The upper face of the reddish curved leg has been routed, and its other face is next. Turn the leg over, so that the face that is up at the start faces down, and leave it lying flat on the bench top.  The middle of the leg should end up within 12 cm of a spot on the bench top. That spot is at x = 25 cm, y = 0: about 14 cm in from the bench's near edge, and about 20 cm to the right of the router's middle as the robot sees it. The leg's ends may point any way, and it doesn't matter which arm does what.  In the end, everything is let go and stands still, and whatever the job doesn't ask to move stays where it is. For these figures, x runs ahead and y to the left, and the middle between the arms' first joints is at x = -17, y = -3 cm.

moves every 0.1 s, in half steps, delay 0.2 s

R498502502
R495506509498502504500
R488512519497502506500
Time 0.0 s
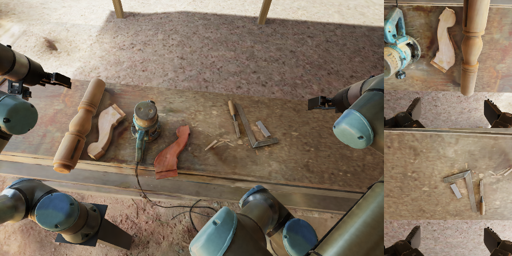C556 R615644366502588548400498508088 L388643388506588548400501510088

R481520530493504511500
R472524539493506513500
R463532548490508515500
R452540557488508515500
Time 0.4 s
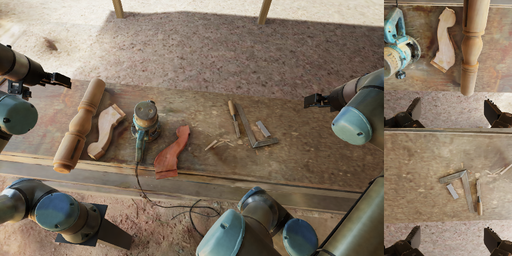C556 R611647370498589545401492511088 L388643388506588548400501510088

R438550563486508518500
R427556568484510518500
R411564570482512516500
R397572569479514514500
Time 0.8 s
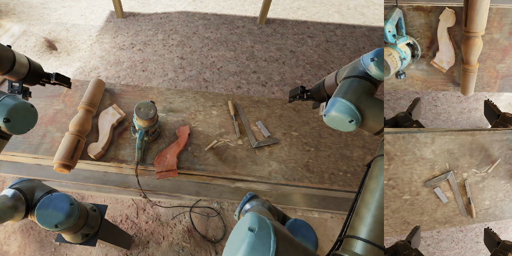C556 R601656381490592537403483518088 L388643388506588548400501510088

R380582565479514512500
R366590560477514510500
R353596552477514506500
R341602539476516503500
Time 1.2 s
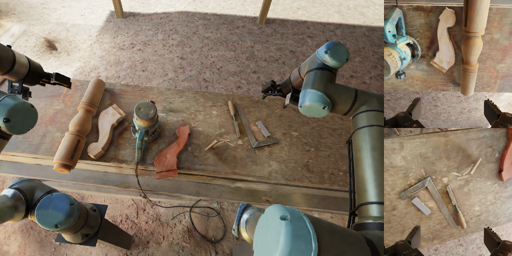C556 R576673395485596524407478530088 L388643388506588548400501510088

R334606525478516500500
R328610512480516498500
R327612496481514496500
R329612480483514494500
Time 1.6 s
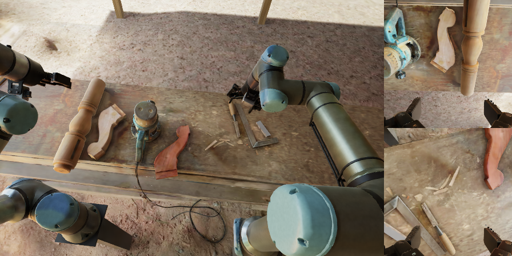C556 R545693399487598512411483542088 L388643388506588548400501510088

R336610467485514492500
R347606456489514491500
R358600449491512491500
R371592443493510491500
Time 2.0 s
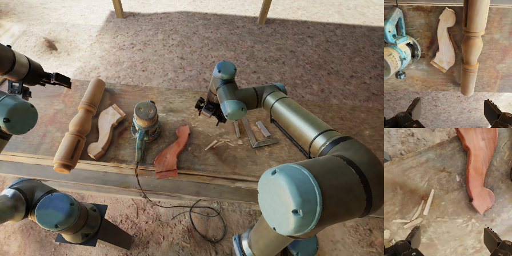C556 R519711394492600504414491551088 L388643388506588548400501510088

R389584443493510491500
R408572447497508490500
R429558453497506492500
R448542463499504494500
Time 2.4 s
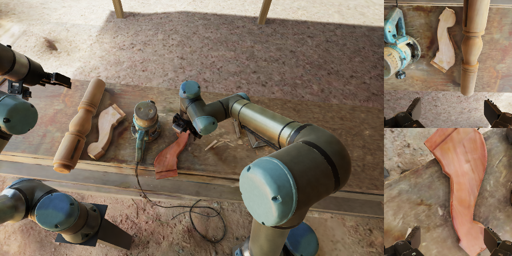C556 R496728382498600500418498557088 L388643388506588548400501510088

R470526479
R487512491
R498504498
hold
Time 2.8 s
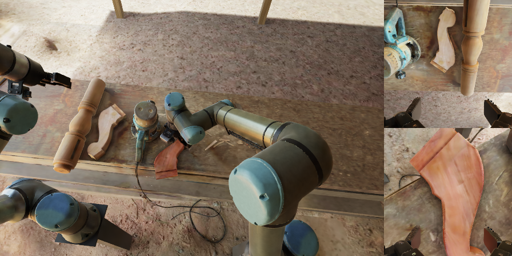C556 R490732379500600500418500558088 L388643388506588548400501510088

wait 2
R494512499
R488522499
R486530497
R486530499
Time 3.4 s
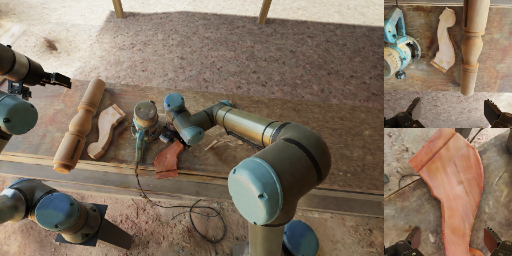C556 R489734378500600500418500558088 L388643388506588548400501510088

R488522499
R488524497
R488522499
R486528499
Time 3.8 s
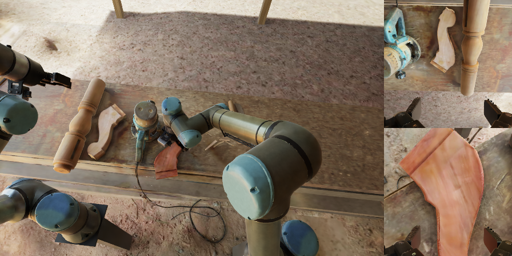C556 R487739378500600500418500558088 L388643388506588548400501510088

R486528499
R488522499
R492522501
R496526502
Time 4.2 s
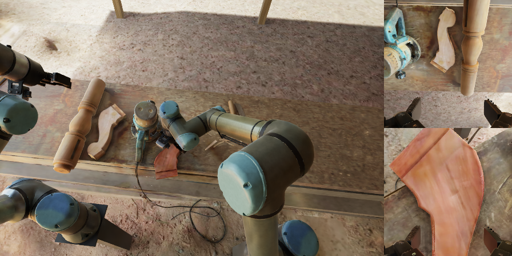C556 R485744377500600500418500558088 L388643388506588548400501510088

R498532502
R500534500
R502522500
R502512500500500500460
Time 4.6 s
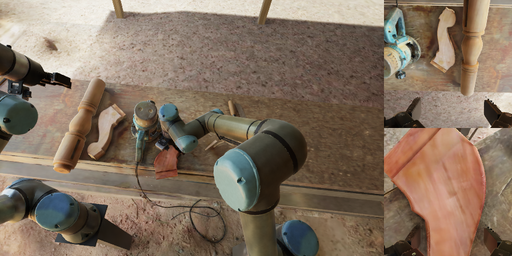C556 R484748378500600500418500558088 L388643388506588548400501510088

R500502500500500500460
R500500500500500500460
R500500500500500500460
R500500500498500500460
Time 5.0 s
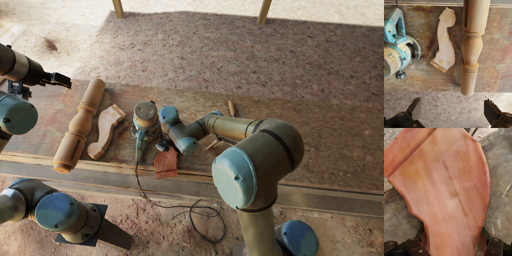C556 R484750378500600500418500558070 L388643388506588548400501510088

R500500500498500500460
R500500500500500500460
hold
hold
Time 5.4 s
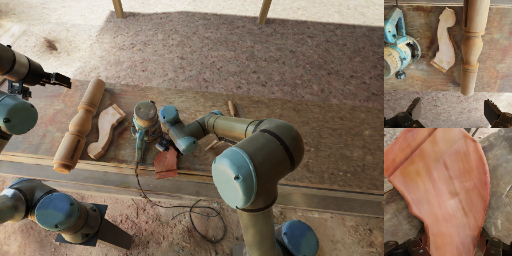C556 R484750378500600500418500558070 L388643388506588548400501510088

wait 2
R500488500
R500476500
R500466500
R498462504
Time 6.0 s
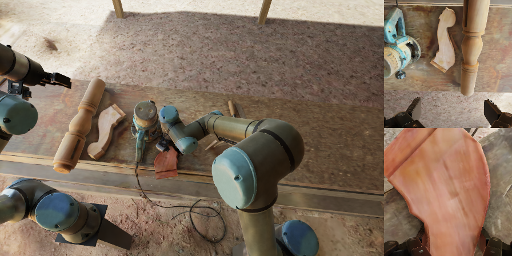C556 R485749377500600500418500558069 L388643388506588548400501510088

R498472502
R500472504501500510490
R504470502502500518490
R504474502502500516490
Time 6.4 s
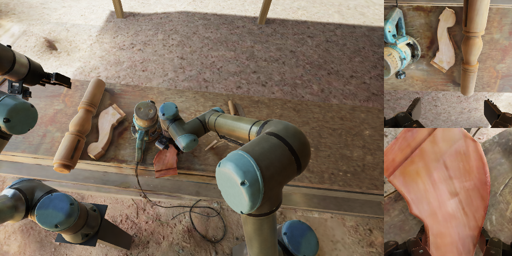C556 R485743377497600500418498558069 L388643388506588548400501510088

R504476502501500514490
R504474502502500518490
R504476504504500516490
R504474502504500516490
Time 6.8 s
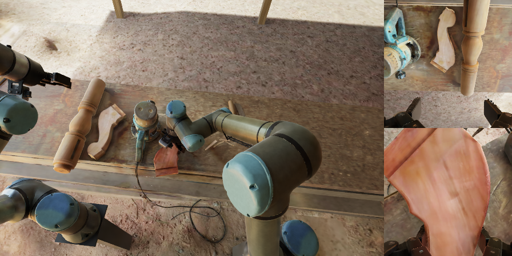C556 R486739377488599500419490558069 L388643388506588548400501510088

R504472502502500518490
R504474502502500516490
R504476502502500516490
R506472501504500516490
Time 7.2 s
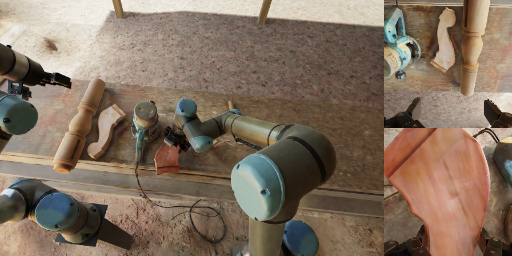C556 R486735377477597502421480557069 L388643388506588548400501510088

R506474501501500514490
R504474502504500516490
R504474502502500518490
R504476502504500516490
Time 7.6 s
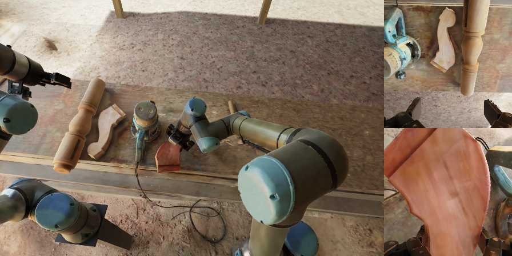C556 R487732377470595503422474557069 L388643388506588548400501510088

R504474502501500514490
R504472502502500518490
R504474504502500516490
R502488502501500508490
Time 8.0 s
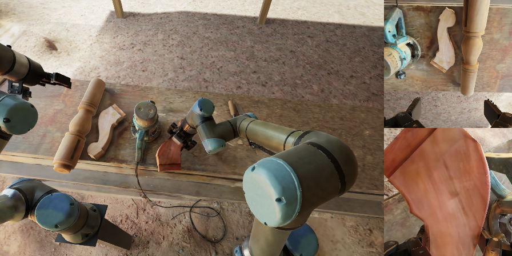C556 R488727377459591504426465557069 L388643388506588548400501510088

R500496502
R500496502
R500496502
R500496502
R500496502
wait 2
R498498502
R496494504501500506490
R495490511499500512490
R494484517500500520490
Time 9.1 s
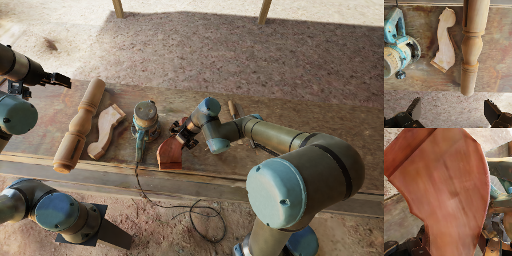C556 R488725377456589504427461557069 L388643388506588548400501510088

R492478521499500526490
R493472527499500532490
R497464532500500538490
R502452538504500542490
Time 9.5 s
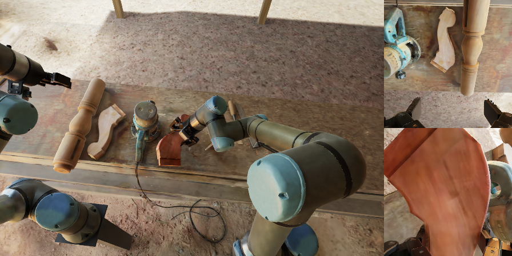C556 R487720382439579504436448557069 L388643388506588548400501510088

R506440542507498546490
R515428545509498549490
R525420546511500551490
R537410546516502553490
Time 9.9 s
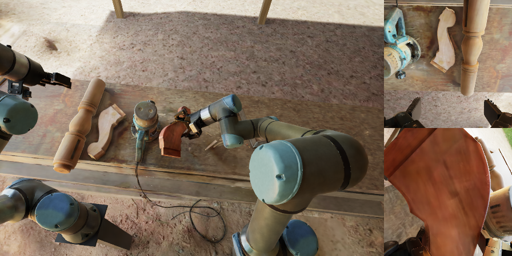C556 R488709389421561506451431554069 L388643388506588548400501510088

R549400543520502554490
R563392542522502556490
R576388534526504554490
R588386529528504551490
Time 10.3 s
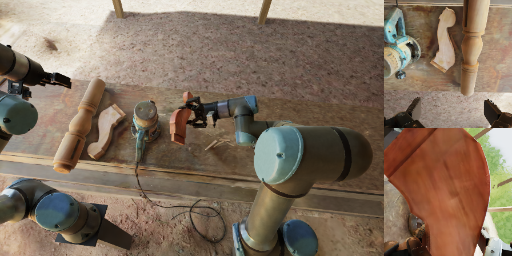C556 R498688398404524514483411543069 L388643388506588548400501510088

R596388518531506549490
R604390511531506549490
R608394499533506545490
R610404492531506543490
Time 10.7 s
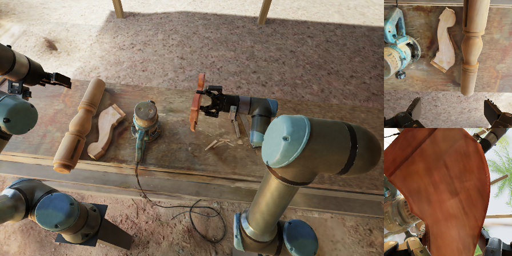C556 R516667402402490518514404523069 L388643388506588548400501510088

R607416485530506539490
R601426481528508535490
R592436476527506529490
R580446476523506524490
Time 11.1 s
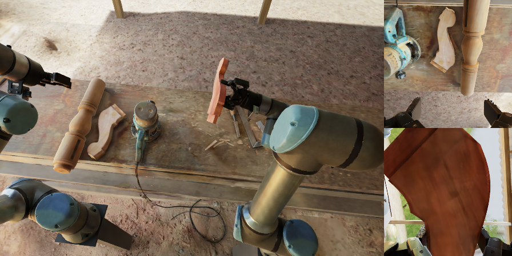C556 R535651399409463518538408504069 L388643388506588548400501510088

R566458477518504518490
R548474483512504515490
R529484489509502509490
R512496497
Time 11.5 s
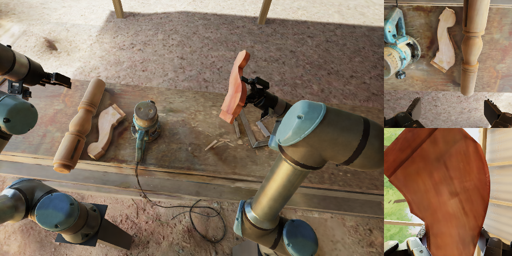C556 R547643395414451515548413492069 L388643388506588548400501510088

hold
hold
hold
hold
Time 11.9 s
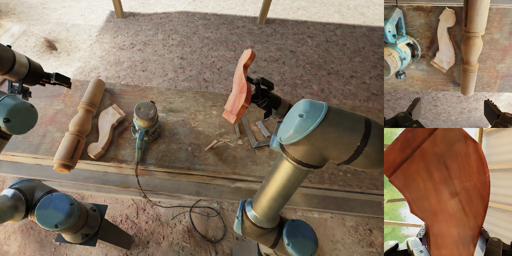C556 R548643395415450515549414491069 L388643388506588548400502510088

hold
L515496508500500496500
L556488532499502486500
L619476564497504472500
L685466591496508458500
L742462603491510449500
L788462604484514441500
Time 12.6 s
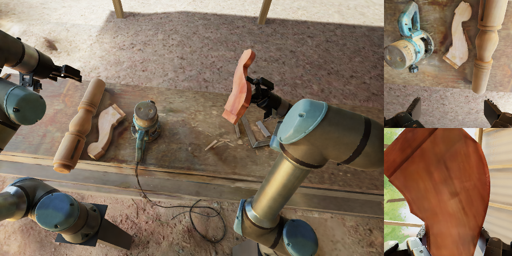C556 R548643395415450515549414491069 L412639400524586546403521513088

L696478564486510461500
L710482550482512460500
L754484542475516454500
L723490535480514460500
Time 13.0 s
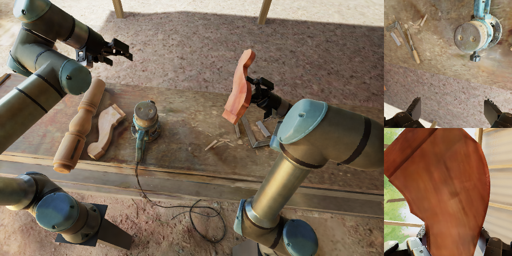C556 R548643395415450515549414491069 L455634413552578534415550516088

L719498513476518464500
L739506493470522461500
L709508494473520469500
L681516477473518473500
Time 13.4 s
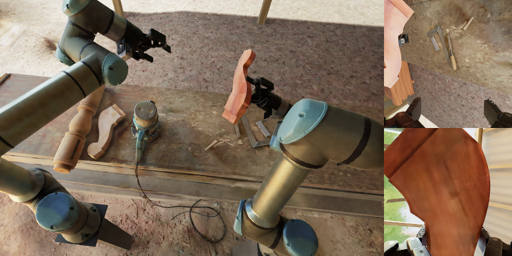C556 R548643395415450515549414491069 L494633416572568516430570515088

L681520463471520475500
L715532445465526472500
L656530449472520481500
L593520466483514490500
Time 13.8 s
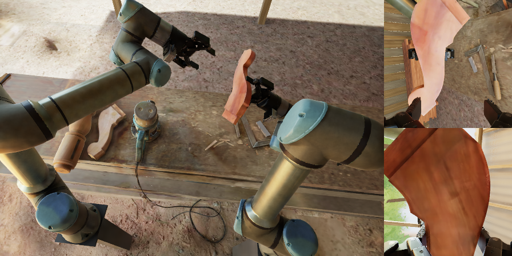C556 R548643395415450515549414491070 L533637408584554491447584508088

L541510484491506495500
L510502497
hold
hold
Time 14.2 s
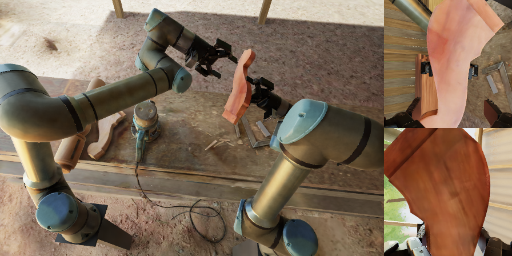C556 R548643395415450515549414491070 L541639405585550485450587505088

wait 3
L510506497
L520512496
L527516493
L524516496
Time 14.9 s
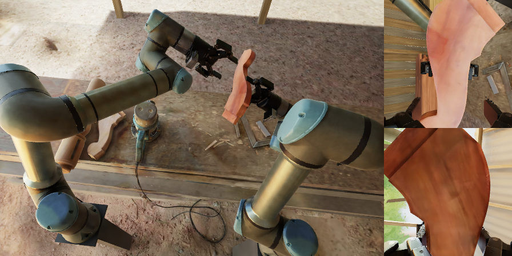C556 R548643395415450515549414491070 L543641405585550485450587505088

L522514496498498502500
L520512498
L518510496
L516510496
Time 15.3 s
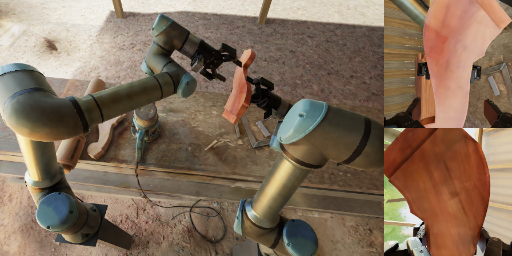C556 R548643395415450515549414491070 L547643404585550485450586504088

L514508497
L510508499
L508506499
L508506499
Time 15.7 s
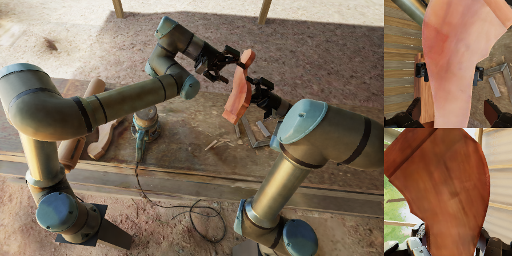C556 R548643395415450515549414491070 L549644403585550485450586504088

L510506499
L510506499
L510504499
L508504499
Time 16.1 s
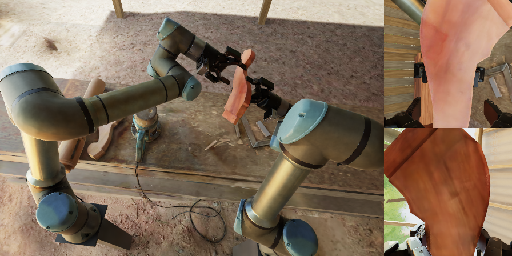C556 R548643395415450515549414491070 L551645403585550485450586504088

L508504499
L506504499
L506504499
L506502499
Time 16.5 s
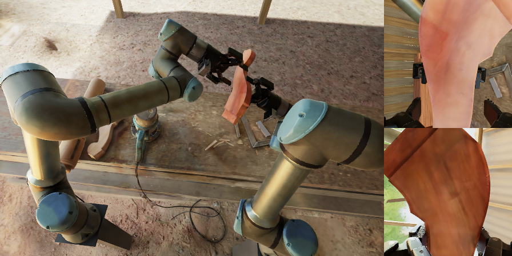C556 R548643395415450515549414491070 L552646403585550485450586504088

L506502499
L506502499
L504504500
L506504499
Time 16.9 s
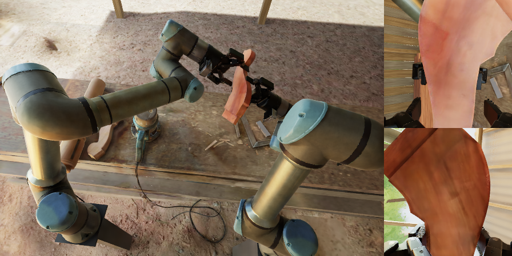C556 R548643395415450515549414491070 L553647403585550485450586504088

L506504499
L506504499
L504502500
L504502500
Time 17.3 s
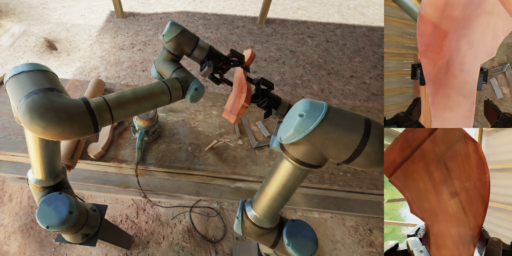C556 R548643395415450515549414491070 L554647403585550485450586504088

L504502500
L504502500500500500460
L502500500500500500460
L500500500500500500460
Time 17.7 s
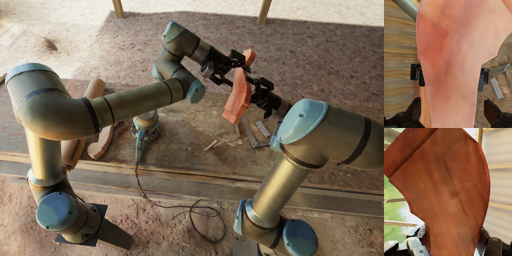C556 R548643395415450515549414491070 L554648403585550485450586504086

L500500500500500500460
L500500500500500500460
L500500500500500500460
L500500500500500500460
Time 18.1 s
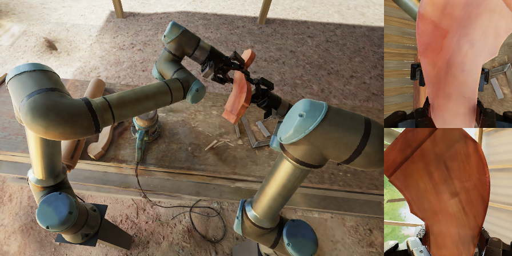C556 R548643395415450515549414491070 L555648403585550485450586504057

hold
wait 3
R500500500500500500519
R500500500500500500519
R500500500500500500519
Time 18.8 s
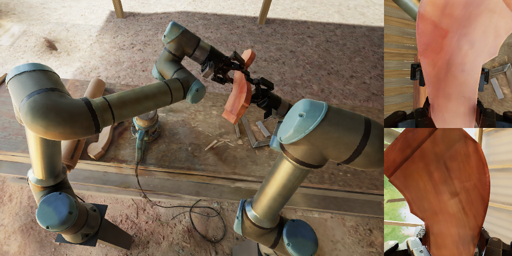C556 R548643395415450515549414491070 L555648403585550485450586504057

R500500500500500500513
hold
hold
hold
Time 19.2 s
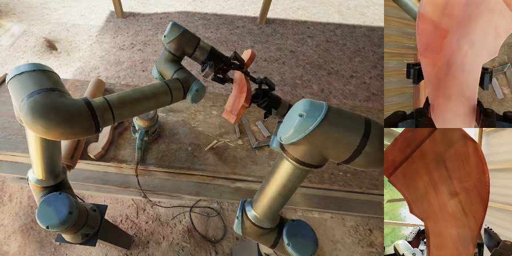C556 R548643395415450515549414491088 L555648403585550485450586504057

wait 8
R508504501
R532512503
R564526501
R590540497500502502500
R601554489
R603560481
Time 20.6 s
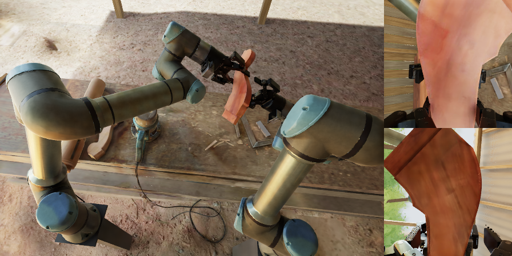C556 R559648394415449515550414491088 L555648403585550485450586504057

R592560476
R572552476498498498500
R544536483
R521518492
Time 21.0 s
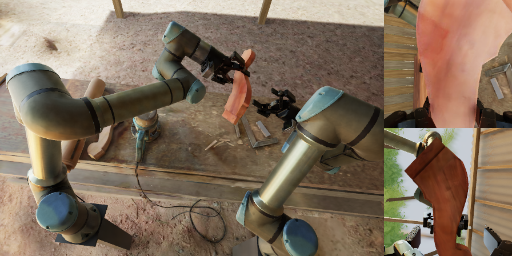C556 R574658391415449515550414491088 L555648403585550485450586504057

R506504497
hold
hold
hold
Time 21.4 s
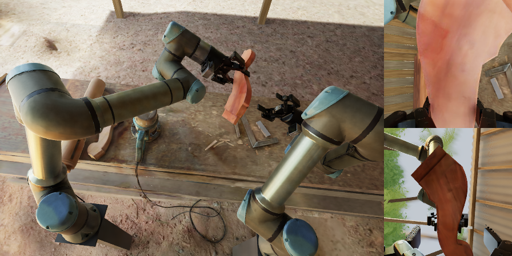C556 R576660390415450515549413492088 L555648403585550485450586504057

L496526504499498506490
L486594520498490522490
L463692534499482546490
L430778540499478570490
L442698524499486550490
L411714515500488558490
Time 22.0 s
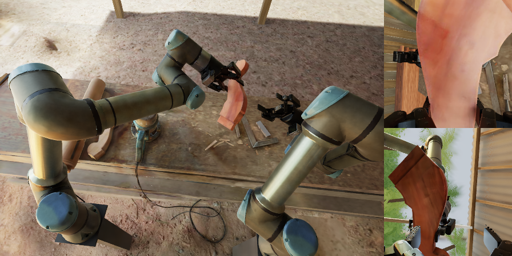C556 R576660390415450515549413492088 L547681408568573493426568497057

L366740506504490572490
L382708502502492562490
L368676492504496560490
L352662487504500562490
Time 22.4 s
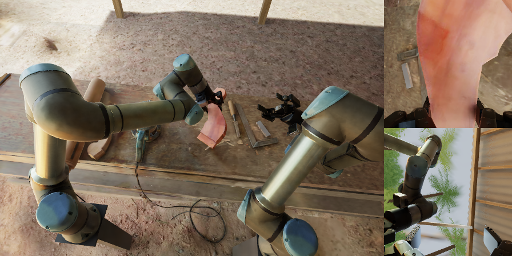C556 R576660390415450515549413492088 L528716410537593498407537493057

L319678483504502574490
L380604486503504546490
L445546492500502520490
L485516495
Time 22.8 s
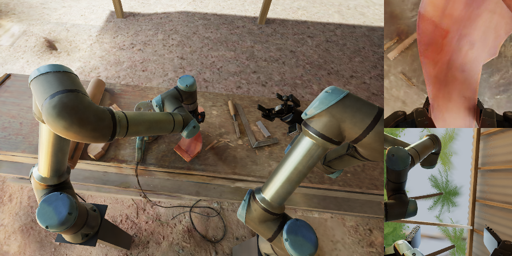C556 R576660390415450515549413492088 L502742407502600500400502494057

L498506498
L498504498
L498504500
L498504500
L498504500
L498504498
L498504498
L498504500
L498504500
L498504500
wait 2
L498514500
L500524500
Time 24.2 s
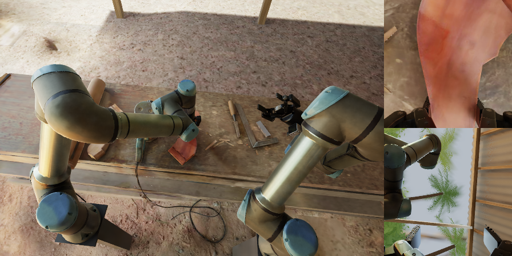C556 R576660390415450515549413492088 L501744407500600500400500494057

L500534500
L500534498
L500524498
L500510498500500500531
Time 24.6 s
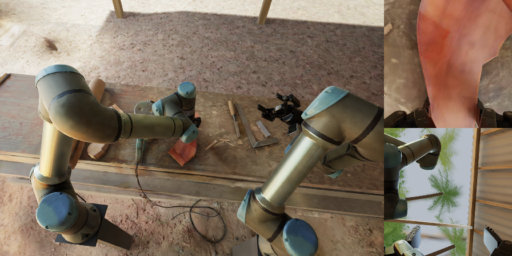C556 R576660390415450515549413492088 L501749407500600500400500494057

L500502500500500500531
L500502500500500500531
L500502500500500500522
L500500500500500500510
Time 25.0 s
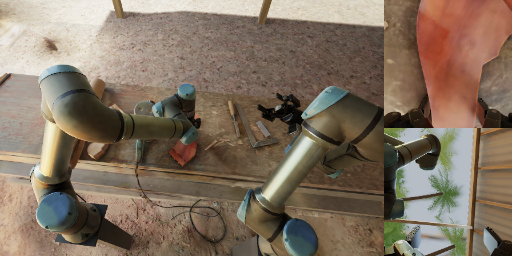C556 R576660390415450515549413492088 L501749407500600500400500494078

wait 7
L500488500
L500476500
L500466500
L500464500
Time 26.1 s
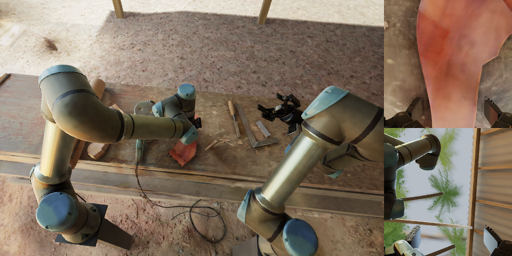C556 R576660390415450515549413492088 L500747407500600500400500494088

L500466500
L500464500
L500466500
L500464500
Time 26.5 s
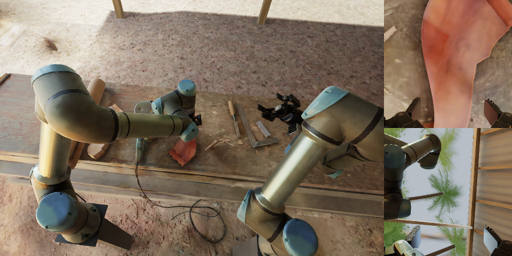C556 R576660390415450515549413492088 L500741407500600500400500494088

L500476500
L500474500
L500472500
L500464500
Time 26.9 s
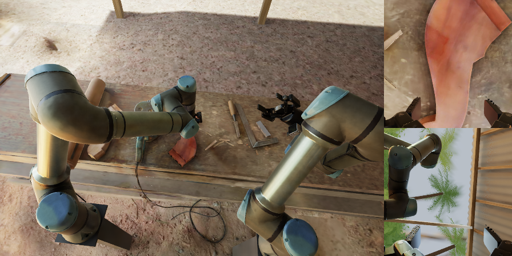C556 R576660389415450515549413492088 L500737407500600500400500494088

L500464500
L500464500
L500464500
L500466500
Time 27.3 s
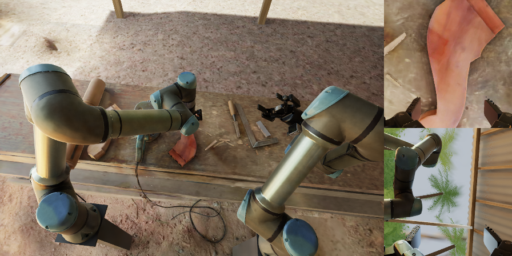C556 R576660390415450515549413492088 L500730407500600500400500494088

L500464500
L500474500
L500486500
hold
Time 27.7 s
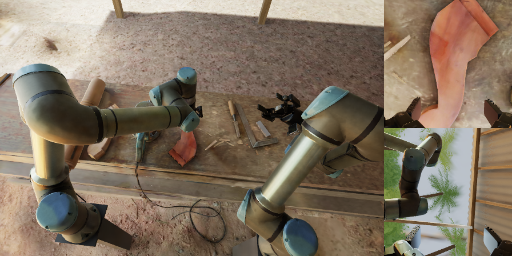C556 R576660390415450515549413492088 L501725407500600500400500494088

hold
hold
hold
hold
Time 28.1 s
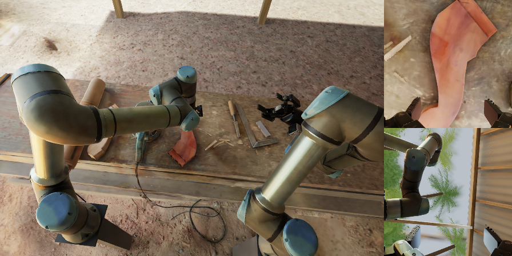C556 R576660389415450515549413492088 L501725407500600500400500494088

hold
hold
hold
hold
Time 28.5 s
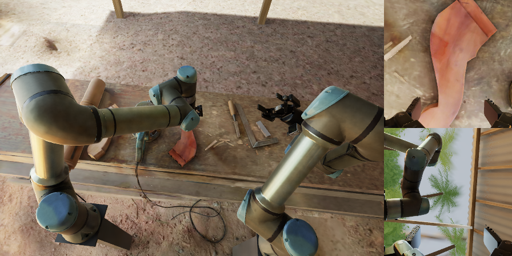C556 R576660390415450515549413492088 L501725407500600500400500494088

hold
hold
hold
hold
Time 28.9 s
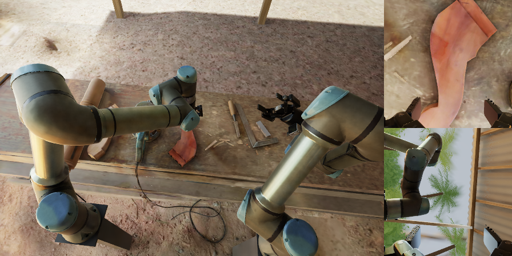C556 R576660390415450515549413492088 L501725407500600500400500494088

done
